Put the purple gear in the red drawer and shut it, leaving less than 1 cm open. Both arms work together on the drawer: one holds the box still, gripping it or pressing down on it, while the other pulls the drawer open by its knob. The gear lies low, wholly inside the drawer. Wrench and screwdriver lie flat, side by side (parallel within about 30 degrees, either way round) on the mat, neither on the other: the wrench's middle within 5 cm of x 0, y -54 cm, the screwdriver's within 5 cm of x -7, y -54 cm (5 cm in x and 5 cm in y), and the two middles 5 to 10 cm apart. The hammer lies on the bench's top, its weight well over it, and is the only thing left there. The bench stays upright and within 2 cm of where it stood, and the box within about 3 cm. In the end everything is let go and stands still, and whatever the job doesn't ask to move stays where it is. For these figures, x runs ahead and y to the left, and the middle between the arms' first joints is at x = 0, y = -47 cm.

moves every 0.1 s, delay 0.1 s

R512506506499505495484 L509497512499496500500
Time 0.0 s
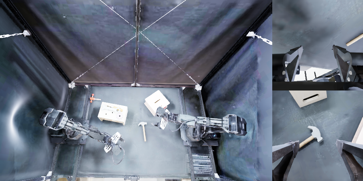C565 R540777319432572516458479412063 L484796275552584484562475574064

R523511513497509491484 L516494524498491501500
R541518524497516485491 L532486543496483501500
R554523534496522481500 L544479555495479500500
R560525537498526480500 L549477561495477499500
R561526537500527479500 L549476562495477498500
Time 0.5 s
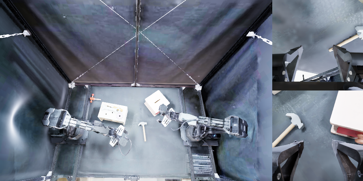C565 R555785326452585523437485424048 L493793290552585491548479585064

R542528535501520484500 L549476562494477497500
R523531534502513489500 L550475562494477496500
R505530528501507495500 L550474563494476496500
R495526523501503498500 L551474563494477495500
R492520519 L550473564495478494500
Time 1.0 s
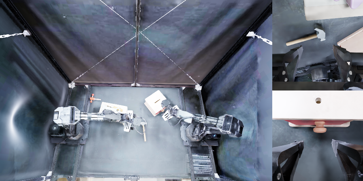C565 R567798339476591532419499441048 L513786318555584504514486598064

R492516516 L549472564495478493500
R494507512 L549470565495478492500
R495499509 L549470565495478492500
R497496507 L546474560496480492500
R497496506 L542478555496482492500
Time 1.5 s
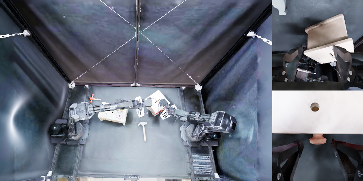C565 R566804343477592532419500441048 L532780346557581516479495598064

R497496506 L528495535498489493500
R497496505 L515509519500494495500
R498497504 L508509507501498496500
R499498503 L505506503501499496500
R499498502 L502507500
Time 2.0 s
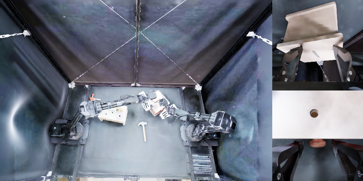C565 R565803344476591533419500442048 L541784358559578522466499594064

L500512499
L498511499
L497511499
L496511499498500503500
L496510498498500503500
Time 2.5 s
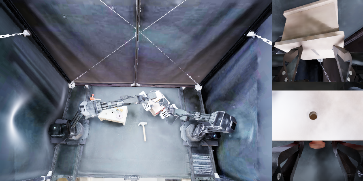C565 R565803344476591533419500442048 L542784358562575523466499594064

L496509498498499502500
L496509498498499502500
L496509498
L496510498498499503500
L497509498
L496509498
L496510498
L496509498
L496510498
R501501499500500500460 L496510498
R501501500500500500460 L496510498
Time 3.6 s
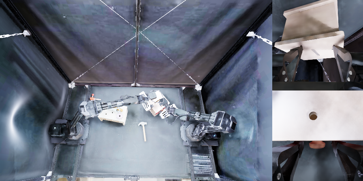C565 R565803344476591533419500442041 L542784358562575523466499594064

R501501500500500500466 L496509498
R500500500500500500479 L496510499
R500500500500500500479 L496509498
R500500500500500500479 L496510498
R508501490 L496510498
R513500481 L496510498
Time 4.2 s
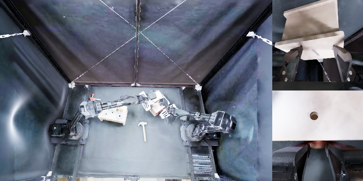C565 R565803344476591533419500442022 L542784358562575523466499594064

R520500473 L496510498
R523500469 L496510498
R524500468 L496510498
R523500468 L496510498
R522501471 L496509498
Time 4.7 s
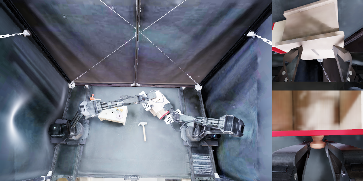C565 R574803332476591533419500442022 L542784358562575523466499594064

R519500475 L496510498
R515500480 L496510498
R512501483 L496510497
R508501490 L496510498
R504501496 L496510498
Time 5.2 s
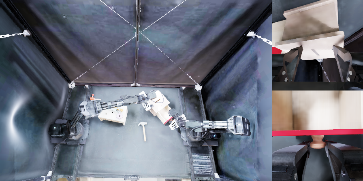C565 R580802323476591534418500442022 L542784358562575523466500594064

R503502498 L496510498
R503503498 L496509498
R503503498 L495510499
R502503498 L496510498
R502503498 L496509498
R502502498 L496509498
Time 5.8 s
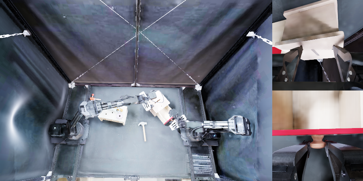C565 R581802323475591534418499442022 L543784358562575523466500594064

R502502498 L496509498
R502502499 L495511499
R502502500 L496509499
R502502500 L495511499
R502502500 L495510500
L495511500
L494511500499500503500
L495510500
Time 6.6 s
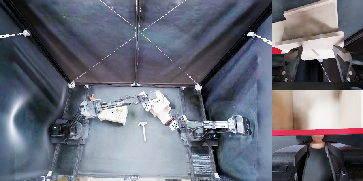C565 R581802322476591534418500442022 L543784358562575523466500594064

L495510500
L495510501499499503500
L494509501499499503500
R500499500500500500526 L493494501498499503500
R499499500500500500526 L491477501498498503500
R499499500500501501521 L468469508492491505500
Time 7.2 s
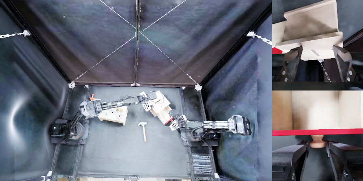C565 R582803322477591534419501442034 L542784357560577522467499594063

R498499500 L448458515488484504500
R498499500 L431457524486478504500
R498498500 L423462526486475504500
R501483498 L425472522487476504500
R502467496 L430475518489478504500
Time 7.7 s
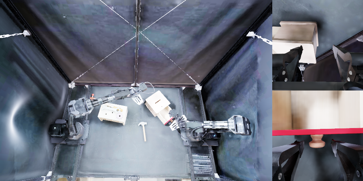C565 R582802322477591534418501443046 L513775365543588520438512578063

R491447494500499502516 L448478513493483503500
R481434492501498502516 L462481509495488502500
R457440494503496504509 L480485504498494500500
R438451496504494506500 L491487502500497498500
R424467500505494507500 L498487500501498497500
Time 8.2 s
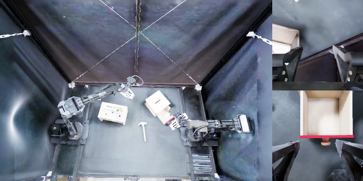C565 R573781320474590535420500440061 L497773369534592519426514565063

R418475501506494508500 L499487500
R416480501506494508500 L500486500
R415480500506493508500 L501486500
R415480501506493508500 L501490500
R414479501507494509500 L500495501
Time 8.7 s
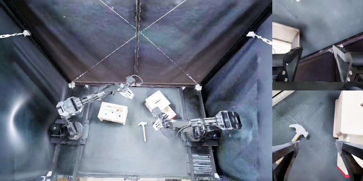C565 R536773320462584540426499432061 L497770368536591520425515564063

R415478501507494509500 L501496500
R415478500507494509500
R415476500507494509500
R416475500507494509500
R427480501507495509500
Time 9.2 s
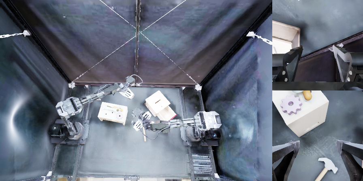C565 R499769321452576544432500427061 L497770368536591520425516564063

R438485503506495508500
R456500507504497506500
R469511511502498505500
R481512511501499504500
R488507512500500504500
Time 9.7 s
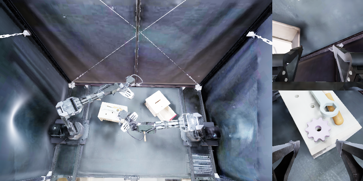C565 R482776321447572545436501423061 L497770368536591520425516564063

R491501510500501505500
R494502508500501504500
R496502507
R499501506
R501500506
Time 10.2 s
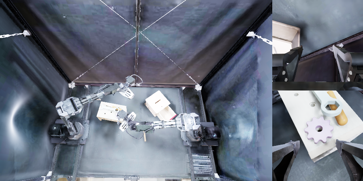C565 R479779323444569545437500422062 L497770368536591520425516564063

R501500506
R501500505
R501499505
R501500505
R501500506
R501500505
R501500506
R501500505
R501501505
R501501505
R501500505
R501500505
R501501506
R501499506
R501500505
R501500506
R501500505
R501500505
R501500506
R501500505
R501500506
R501500505
R501500506
R501499505
R501500505
R502500506
R501499505
R501500506
R501499505
R501500505
R501500505
R501500506
R501500505
R501499506
R501500505
R501499505
R501500506
R500493505
R499486506
R496489509
R492490512499502502500
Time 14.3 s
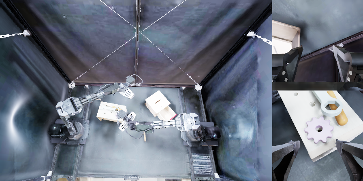C565 R479779323445571545437501422062 L497770369536591520425516564063

R493492513500502502500
R496496511
R498498510
R499500509
R500501508
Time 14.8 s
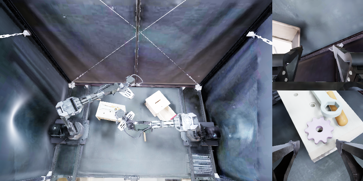C565 R476779324445570545437501422062 L497769369536591520425516564063

R501501508499502502500
R502499508499503501500
R502499508499503501500
R503500508
R503500507
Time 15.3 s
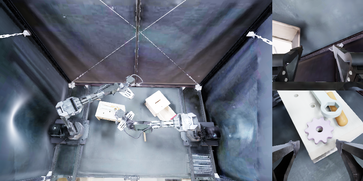C565 R476779324444569546437500423062 L497769369536591520425516564063

R503500507
R503500507
R503500507
R503500507
R503500507
R503500507
R503500507
R503500507
R505500505
R507500503
R509499501
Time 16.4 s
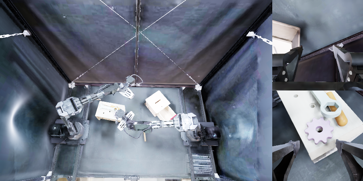C565 R476779324444569546437500423062 L497769369536591520425516564063

R510500499
R510498498
R509496496
R509493496
R506487494
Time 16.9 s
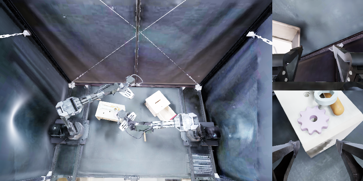C565 R480784324448571547434501424062 L497769369536591520425516564063

R503481495500499503500
R500478496500499504500
R499476498500499505500
R499477498500499505500
R498476499500499505500
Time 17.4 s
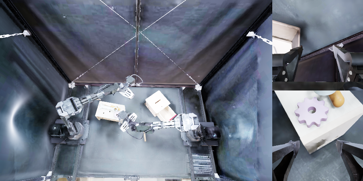C565 R481785323448572546435502424062 L497769369536591520425516564063

R498475499500500505500
R498481499500500503500
R499488499
R498493499
R498495500
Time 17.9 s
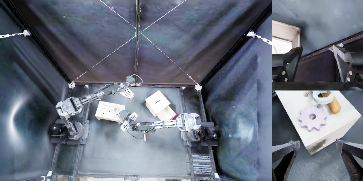C565 R481780323446571546435500424062 L497769369536591520425516564063

R499498500
R499499499
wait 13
R499492500 L485497497501506501500
R500485500 L471493492501512502500
R500479500 L447490488502519503500
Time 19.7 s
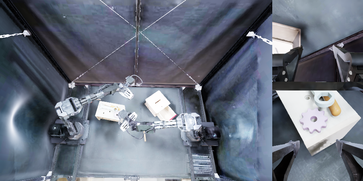C565 R481778323446570546435500424062 L495768367537591519429514569063

R500478500 L430488486502523504500
R499478500 L422489483502525504500
R499480500500499501500 L421493480501526504500
R499488502500497501500 L421501478501526503500
R498496504500496501500 L421506477501527502500
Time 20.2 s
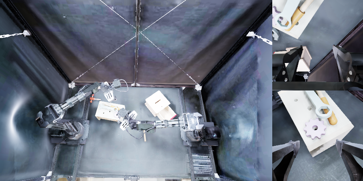C565 R481770323445570545436500423062 L466761360538592510463506593063

R497502506499495501500 L421512477501527501500
R498506510499496500500 L422517476500526501500
R500508511500496499500 L431522478499523500500
R501510510500496499500 L440526479498520500500
R502509508 L461534483496513500500
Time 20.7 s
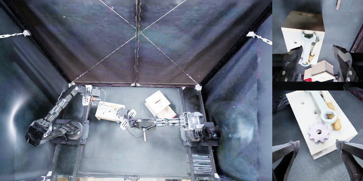C565 R478769323440569540444499417062 L429765350539592499510497599063

R502507507 L478540487495508499500
R503505506 L494544491495504499500
R503506505 L501545494495500500500
R503506505 L505545495495499500500
R503506505 L508545493495500500500
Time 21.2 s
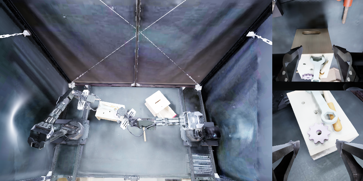C565 R478770323439569539445499417062 L424778348539592496517497599063

R502504504 L511535492495500500500
R502503503 L513526491495500500500
R501502501 L514519491495500500500
R501502501 L514516490495500500500
L514512490495499500500
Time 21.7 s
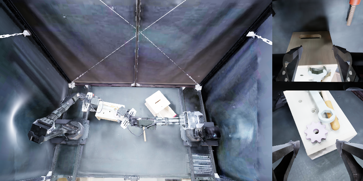C565 R479771324440570539444499417062 L429787348540592496517497598063

L513510488495499501500
L512510488495500501500
L512509489496500501500
L511509489495500501500
L512508488495500501500
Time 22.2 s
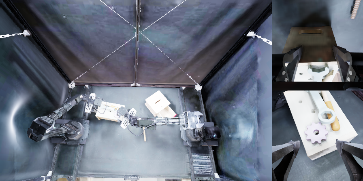C565 R479771325440570539444499417062 L435788346540592496517497599063

L508508490495500501500
L504507492496500501500
L502507494496500501500
L501507495496500501500
L501507494496500501500
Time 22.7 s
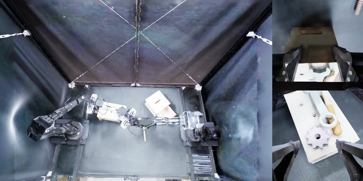C565 R479771325440570539444499417062 L437789344539592495517498599063

L501507495496500501500
L501506495497500500500
L500504496
L500502497
L500502498
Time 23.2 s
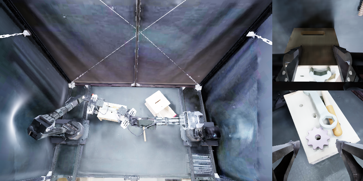C565 R479771325440570539444499417062 L437790344539592493516501599063

L499502498
L500500499
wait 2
R497502501
R494503504
R494506504
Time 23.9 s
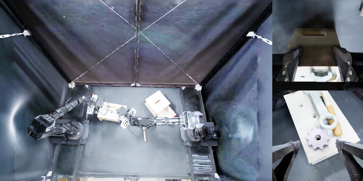C565 R479771325440570539444499417062 L437791343539592492516501599063

R495511502
R496513501
R496514499
R498516499
R499516499
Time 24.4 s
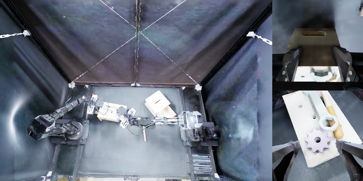C565 R478773326439569539445499417062 L438790343539592492516501599063

R500516499
R500516500
R499516499
R499516499
R500513499
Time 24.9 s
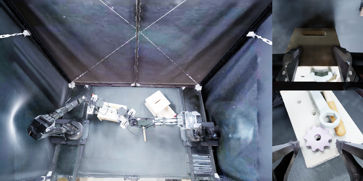C565 R477777326439569539445499417062 L438790343539592492516501599063

R500510500
R500508500
R500507499
R500506499
R500507499
R499505500
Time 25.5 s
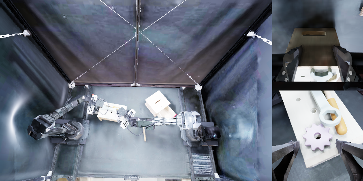C565 R478778326440569539445499417062 L437790343539592492517501599063

R500504499
R500504500
R500504500
R500502499
R500504500
R500503499
R500503499
R500503500
R500503500
R500503499
R500503500
R500503499
R500503499
R500503500
R500503499
R500501499
R500500500
R500500500500500500460
R500500499500500500460
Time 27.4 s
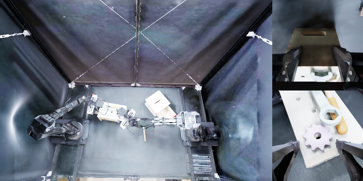C565 R477779326440569539444499417055 L437790343539592492517501599063

R501500500500500500460
R501500500500500500460
R501500500500500500460
R501500501500500500460
R503489492 L489494502
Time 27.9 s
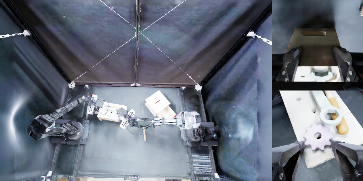C565 R477779326439569539444498417044 L437790343539592492517501599063

R506479486 L479487504
R515461484498500499490 L479469506
R522443484497500499490 L483453507
R544452493492503496490 L501441496504503502482
R562470500487505493490 L515437486506507503482
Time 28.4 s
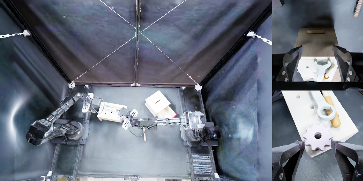C565 R485771323445574538442500418044 L432779343539592492518502598060

R573487506485506491490 L538457470512516505490
R577493513485508490490 L552478457515522507500
R578495512485508489490 L560492451517526508500
R579497510485508488490 L562496452517526508500
R579499509486508488490 L565502457516526508500
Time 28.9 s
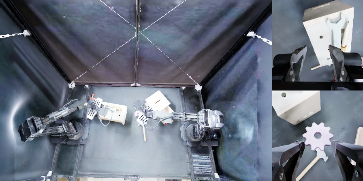C565 R521767327465591524433493426044 L453766324526597500548487587046

R578499509486508488490 L568506461516526509500
R578500508487508487490 L572512468515525509500
R578501509487508486490 L574516473514525509500
R575502508488508486490 L575522482512524509500
R572503508489508486490 L575526488511523510500
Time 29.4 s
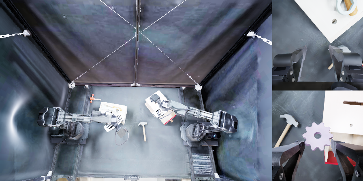C565 R552768331486599510423495436044 L480773310512599511578484560046

R555513505491506489490 L575529494510522510500
R538522504494504493490 L574531497509522510500
R519531501497502496490 L574530498508521509500
R507535501 L574529498507521509500
R500538500 L559532500506517507500
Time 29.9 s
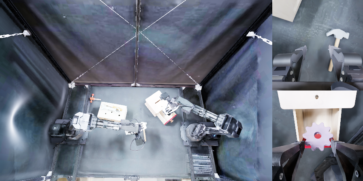C565 R572775334499600501418500443044 L512791307498598521596496527046

R499540500 L545533502505512505500
R498536501 L527531505503506501500
R499532500 L514528506501502498500
R499527500 L509519507501501496500
R499524500 L505515507501500497500
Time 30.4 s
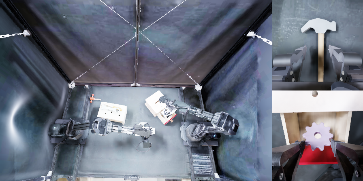C565 R572790334500600501418500443044 L525809307493596525599504512046

R499522500 L503505507
R499521499 L502499507
R499513500 L500499506
R499507499 L500499506
R499503499 L500499506
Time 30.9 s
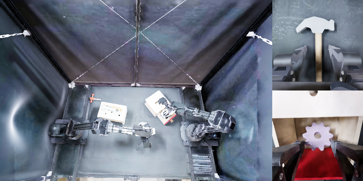C565 R572797334499600501418500443044 L526812307495596526599502511045

R499503499 L500499506
R499503499 L500499506
R499503499 L500499506
L500499506
L500499506
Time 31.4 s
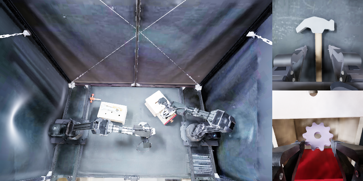C565 R572798334500600501418500443044 L526812307495596526599502511045

L500499506
L500499506
L500499506
L500499506
L500499506
R500500500499499500514 L500499506
R500500500499500501508 L500499506
R500499500500500500506 L500499506
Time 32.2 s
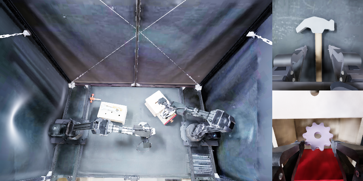C565 R572798334500600500418500442049 L526812307495596526599502511045

L500499506
L500499506
L500499506
R500485501 L500499506
R500471500 L500499506
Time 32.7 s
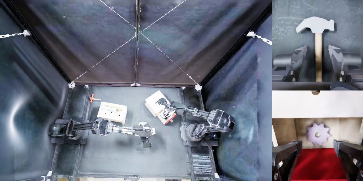C565 R573798333500600499419500442052 L526812307495596526599502511045

R499449501 L499499506
R499434502 L500499506
R511447484508501507494 L500499506
R523467467515501512494 L500499506
R530495454519499514500 L500499506
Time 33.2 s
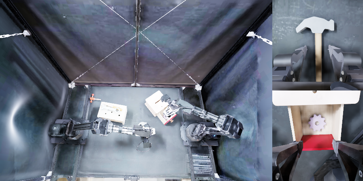C565 R575778331496600505417499444049 L526812307495596526599502511045

R532515451519497514500 L500499505
R522533467513497509500 L499499506
R512544482508496504500 L499499506
R505548496504498500500 L500499506
R502548500 L500499506
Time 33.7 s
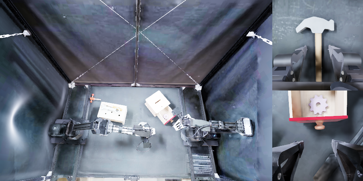C565 R585787316480595525418497443047 L526812307495596526599502511045

R501541501 L500499505
R501533500 L499499506
R502520501 L500499506
R502511500 L499499506
R502505501 L500499506
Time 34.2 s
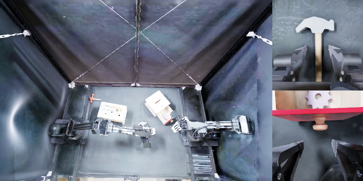C565 R585800316479594526418498442047 L526812307495596526599502511045

R503504500 L499499506
R502503500 L499499506
R503504500 L499499506
R502503500 L500499505
L500498506
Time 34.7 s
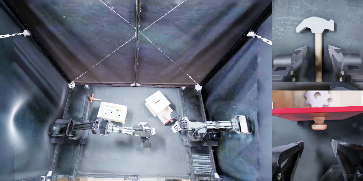C565 R585801316480594526418499442047 L526812307495596526599502511045

L500499506
L500499506
L500499506
L499499506
L499499506
R493500511501500501500 L500499506500499499460
R486500521 L500499506500499499460
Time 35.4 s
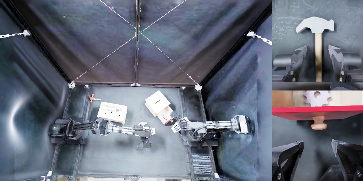C565 R585801316480595526419499442047 L527812307496596526599501511039

R480499530504502503500 L498498506500498500469
R476496533506502506500 L498497505500498500488
R471495537508500507500 L498497505500498500491
R468495542509500507500 L498497506500498500491
R467494544509501507500 L498497505500498499491
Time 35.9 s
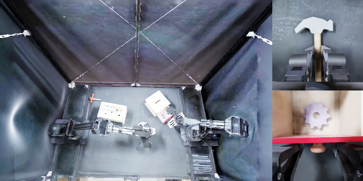C565 R576802330476591534419500442047 L527812307496596527599501510010

R468494543508501507500 L498497506
R475494535506500506500 L498497505
R480493529504500504500 L498497505
R484493523502501503500 L499497505
R485493522502501502500 L498497505
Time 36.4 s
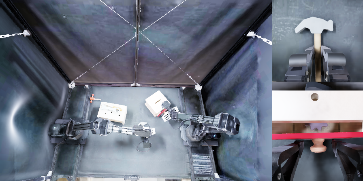C565 R567803342472588539419500442047 L527812307496596526599501510010

R490493515 L498482504
R493493509 L497468504
R500478501 L483450497499493499491
R504464495501501503500 L475431489499489496491
R504442487501500503516 L460433479499485494491
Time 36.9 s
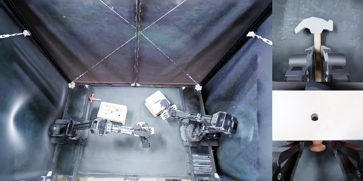C565 R566800344473588540419501442047 L522806307491596525599505516010

R502429479500499503516 L446447470498482495491
R474438482499494501509 L438458468498481496491
R446453488498489499500 L435462471498480496491
R427466495498485498500 L433463481499479496491
R421471498498484499500 L431465488499479496491
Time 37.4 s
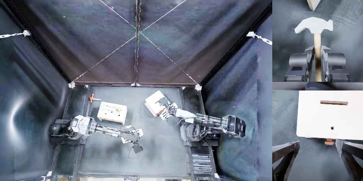C565 R556779338471589536424502435061 L497789294487597521590503544010

R420473499498484499500 L429466498499479497491
R420473499498484500500 L429468505499479497491
R419472499498485500500 L428470515500479498491
R419471498498485501500 L430472520500479499491
R420470498498484502500 L435476523500480500491
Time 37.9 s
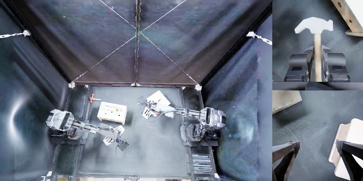C565 R522772337469592524443503418061 L465776293483597515571501570010

R420468498498484502500 L441479524500481500491
R421467498499484503500 L455485520501486500491
R422465497499484503500 L467490515501489500491
R432470496499486504500 L482495509501494500491
R442476497499488504500 L491497506501496500491
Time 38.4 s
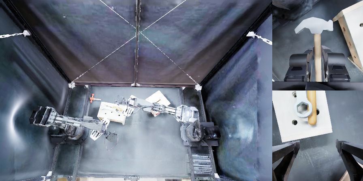C565 R487767336468594513465501406061 L445769300480597511555502583010

R461491499500492505500 L497499504
R476503499500496505500 L499500504
R487504500500498505500 L499500504
R491499500501499506500 L499500504
R495496500501499505500 L499500503
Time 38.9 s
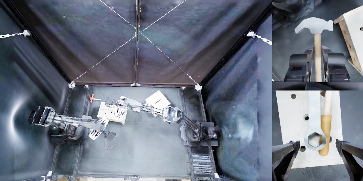C565 R473775336467594509473500404061 L443769301480597511554501584010

R496496499501499505500 L500500502
R497489499500499505500
R498483499500499505500
R500480499501499504500
R500480499501499503500
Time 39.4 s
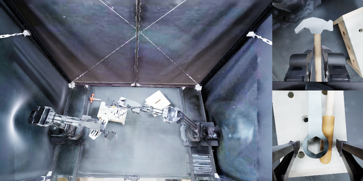C565 R472780336465593509473499404061 L443769301480597512553501585010

R500481499500499503500
R500480499500499503500
R499481500501499503500
R499481500501500504500
R498482501501500504500
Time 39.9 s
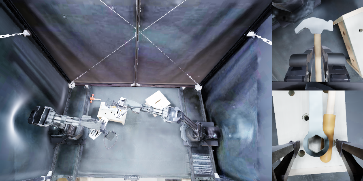C565 R473779336466594509474499404061 L443769301480597512553501585010

R499487500
R499494501
hold
R500498501
hold
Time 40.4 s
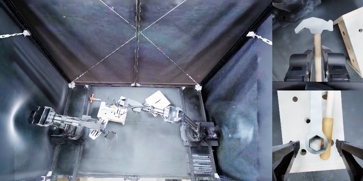C565 R472775336463592509474499404061 L443769301480597512553501585010

hold
hold
hold
hold
R500501500500500500460
R500502500500500499460
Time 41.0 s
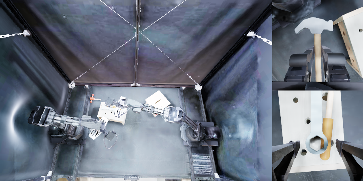C565 R472775336462592509474499404048 L443769301480597512553501585010

R501502500500500499460
R501501500500500499463
R500501500500500500463
R500501501500500500463
R501487499
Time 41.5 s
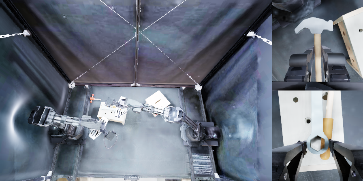C565 R472775336463592509474499404037 L443769301480597512553501585010

R502470498
R515467479500498501490
R528474460500496501490
R539485441500494503490
R543496432500493503490
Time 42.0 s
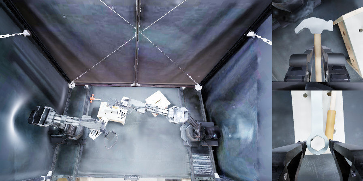C565 R481764326462592508477499403037 L443769301480597512553501585010

R550513437500493503490
R554523444500493502490
R559533459500494502490
R561542468500494501490
R563550481500495501490
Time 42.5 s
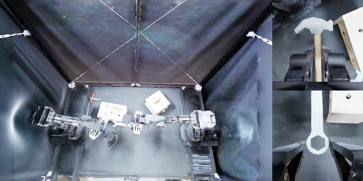C565 R503769304457590504487498401037 L443769301480597512553501585010

R562554487500495501490
R562558492500495500490
R563559493500495500490
R555558494500496500490
R546556496
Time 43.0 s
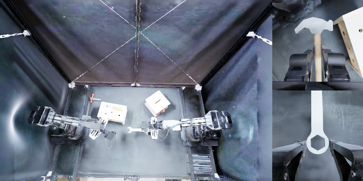C565 R530789300452588501495499400037 L443769301480597512553501585010

R529553497
R515550498
R508545498499499496490
R507539498500499496490
R507528499499500496490
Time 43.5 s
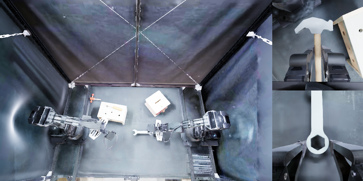C565 R538805299450587501497499400037 L443769301480597512553501585010

R508520499499500496490
R508515499499501496490
R509515500500501495490
R508515500500501495490
R508515499500500495490
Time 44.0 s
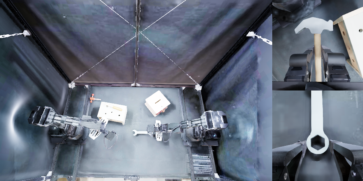C565 R538807299450587500497499400037 L443769301480597512553501585010

R506511499500500497490
R504506500
R502503500
hold
hold
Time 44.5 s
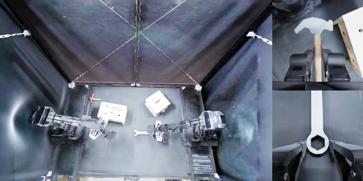C565 R540810299453588501497499400037 L443769301480597512553501585010

hold
hold
R500500499500500500514
R500501499500500499514
R501500500500500499512
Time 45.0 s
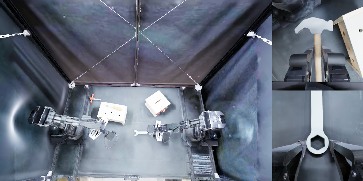C565 R540811299453588501497499400048 L443769301480597512553501585010

R500500500
hold
hold
R498498500
R501484501
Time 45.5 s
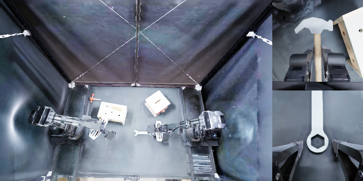C565 R540811299454589501497499400050 L443769301480597512553501585010

R502469501
R488454512500503502493
R473447522500505502493
R456451533500508501495
R445458538500509501500
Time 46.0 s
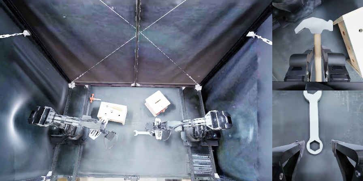C565 R535797302454589502494499400044 L443769301480597512553501585010

R441464539500509501500
R440466540500509501500
R439466541500509501500
R439465542501509501500
R439464541501509501500
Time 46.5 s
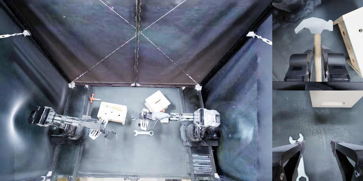C565 R509783317455589507482499402043 L443769301480597512553501585010

R441463541501509502500
R441462542500509502500
R442461543500510502500
R447466539501509502500
R453470535501508503500
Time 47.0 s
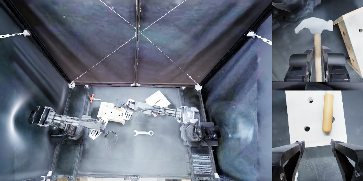C565 R482771333457589512470499405043 L443769301480597512553501585010

R467488526501505503500
R478505519501503503500
R488508513501502503500
R493504511501502503500
R496498509501502503500
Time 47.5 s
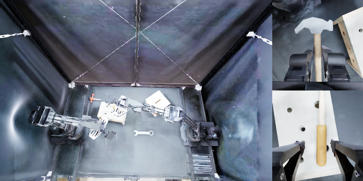C565 R469775339458589514466499406043 L443769301480597512553501585010

R497499508501501503500
R499499507501501503500
R500501507
R500501508
R500501507
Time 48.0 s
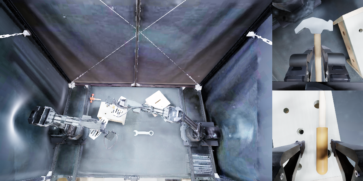C565 R468779340457589515466499406043 L443769301480597512553501585010

R500497507
R502496507
R503497507
R503496507
R503496507
R503497507
R503497506
R503496506
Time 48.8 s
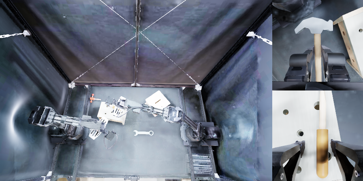C565 R467779340455588515466499406043 L443769301480597512553501585010

R503497507
R503497506
R502497505
R501497503
R500497500
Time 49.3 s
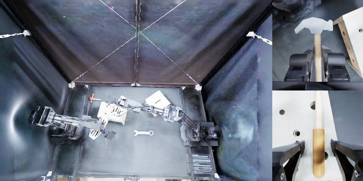C565 R468779342456588516465499406043 L443769301480597512553501585010

R499497498
R499497498
R499497498
R499497498
R499497498
R499497498
R499498498
R499498498
R499498498
R499498498500500500460
R499498498500500500460
R499498498500500501471
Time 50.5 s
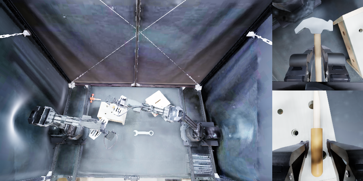C565 R469779342456589516465499407018 L443769301480597512553501585010

R498498499500500501482
R498499498500500501482
R499499499500500500482
R500484497
R501467498
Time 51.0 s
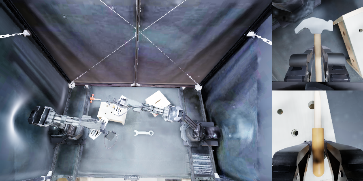C565 R468779342456588516464499407018 L443769301480597512553501585010

R518465481500497501490
R535469462500494501490
R547481446500491501490
R552494438500489500490
R555510437500489499490
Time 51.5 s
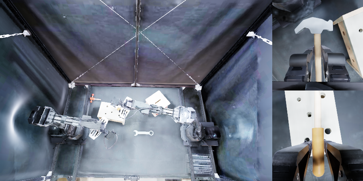C565 R481766331454588514469499405018 L443769301480597512553501585010

R556519440500489498490
R555529442500490498490
R553536444499491499490
R550546447500491499490 L506497514500496500491
R549553449500491498490 L512495528500491500491
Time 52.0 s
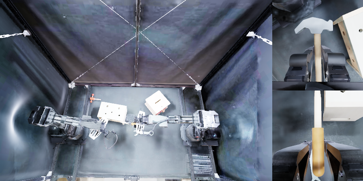C565 R505773306452587507483498401018 L443769302480597511553501585010

R548556450500491498490 L521490549500485501491
R548558450500491498490 L528487562501481501491
R542556457501492498490 L530486568502479502491
R537555463501493498490 L530486568502480502491
R524553478501495497490 L525496554501484501491
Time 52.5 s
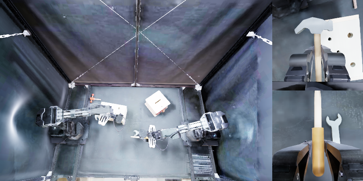C565 R525792285450587501493497400018 L453765325475597506529501596010

R514553490501496496490 L520505543501488500491
R509548498502497495490 L512518523501494500491
R508541500502498495490 L507526510
R508530501502498496490 L504525502
R508522501502498496490 L500522501
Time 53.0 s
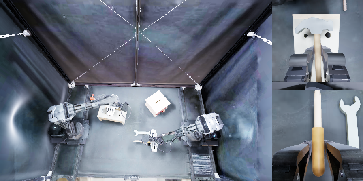C565 R528805281449586500496497400018 L459771339473596504517501599010

R508518501501499495490 L499517499
R508516502501499495490 L499516500
R508516501501499495490 L499510500
R508516501501500495490 L498504499
R506512501501500497490 L498501499
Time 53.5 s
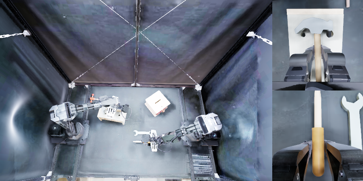C565 R528808281450587499497498400018 L459778339473596504517501599010

R505507501 L498501499
R502503501
hold
hold
hold
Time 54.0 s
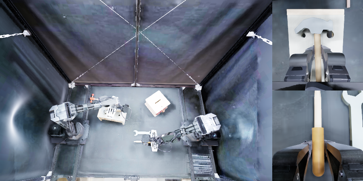C565 R530810282452588500497499400018 L459778338473596504517501599010

hold
hold
R500500500500500500516 L500498499500500500518
R500500500500500500516 L500498500500500499518
R500501500500500499512 L500498500500500499514
hold
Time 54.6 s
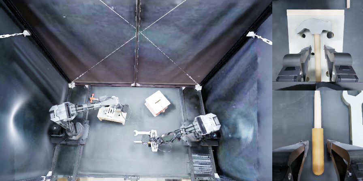C565 R530810281452588500497499400031 L459778339473596504516500599026

hold
hold
hold
R504485500 L501486499
R508472500 L501472498
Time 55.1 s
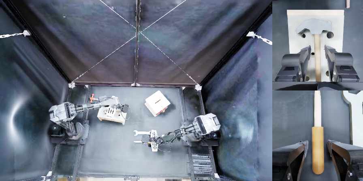C565 R530810282453589500498499400032 L458778338473596504516500599027

R525457503499501502530 L483463489500500500536
R543453506499501502530 L465460480500501500536
R558457507499501501518 L449465472500501500522
R566463509 L441473467500501500505
R564471509 L443480468
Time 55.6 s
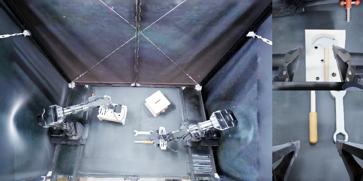C565 R545793285452588501497499400061 L445762332474596505516500599062

R559475509 L447483472
R545483507 L461489479
R533489505 L472493484
R518497502 L485498491499501503500
R509501500 L494501495499501503500
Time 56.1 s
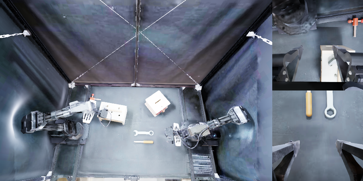C565 R565782288451587500496498400061 L426755322476597505516499599062

R504504499 L500503498
R502504499 L501503499
R501504499 L501503499
R502504500 L501503499
R501503499 L501502499
R501503500
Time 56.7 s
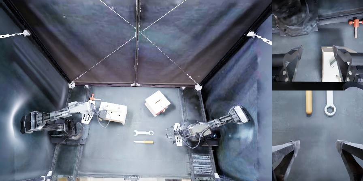C565 R566782288451587500497498400061 L425755321474597505516499599062

R500502500
hold
hold
hold
hold
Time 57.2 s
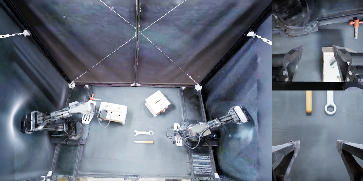C565 R567783288452588500497499400061 L426755321474596505516500599062

hold
hold
hold
hold
hold
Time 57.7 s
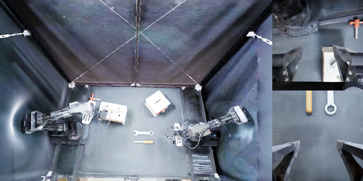C565 R567783288452588500497499400061 L426755321473596505516500599062

hold
hold
hold
hold
hold
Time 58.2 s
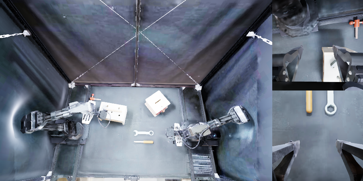C565 R567783288452588500497499400061 L425755321473596505516500599062

done
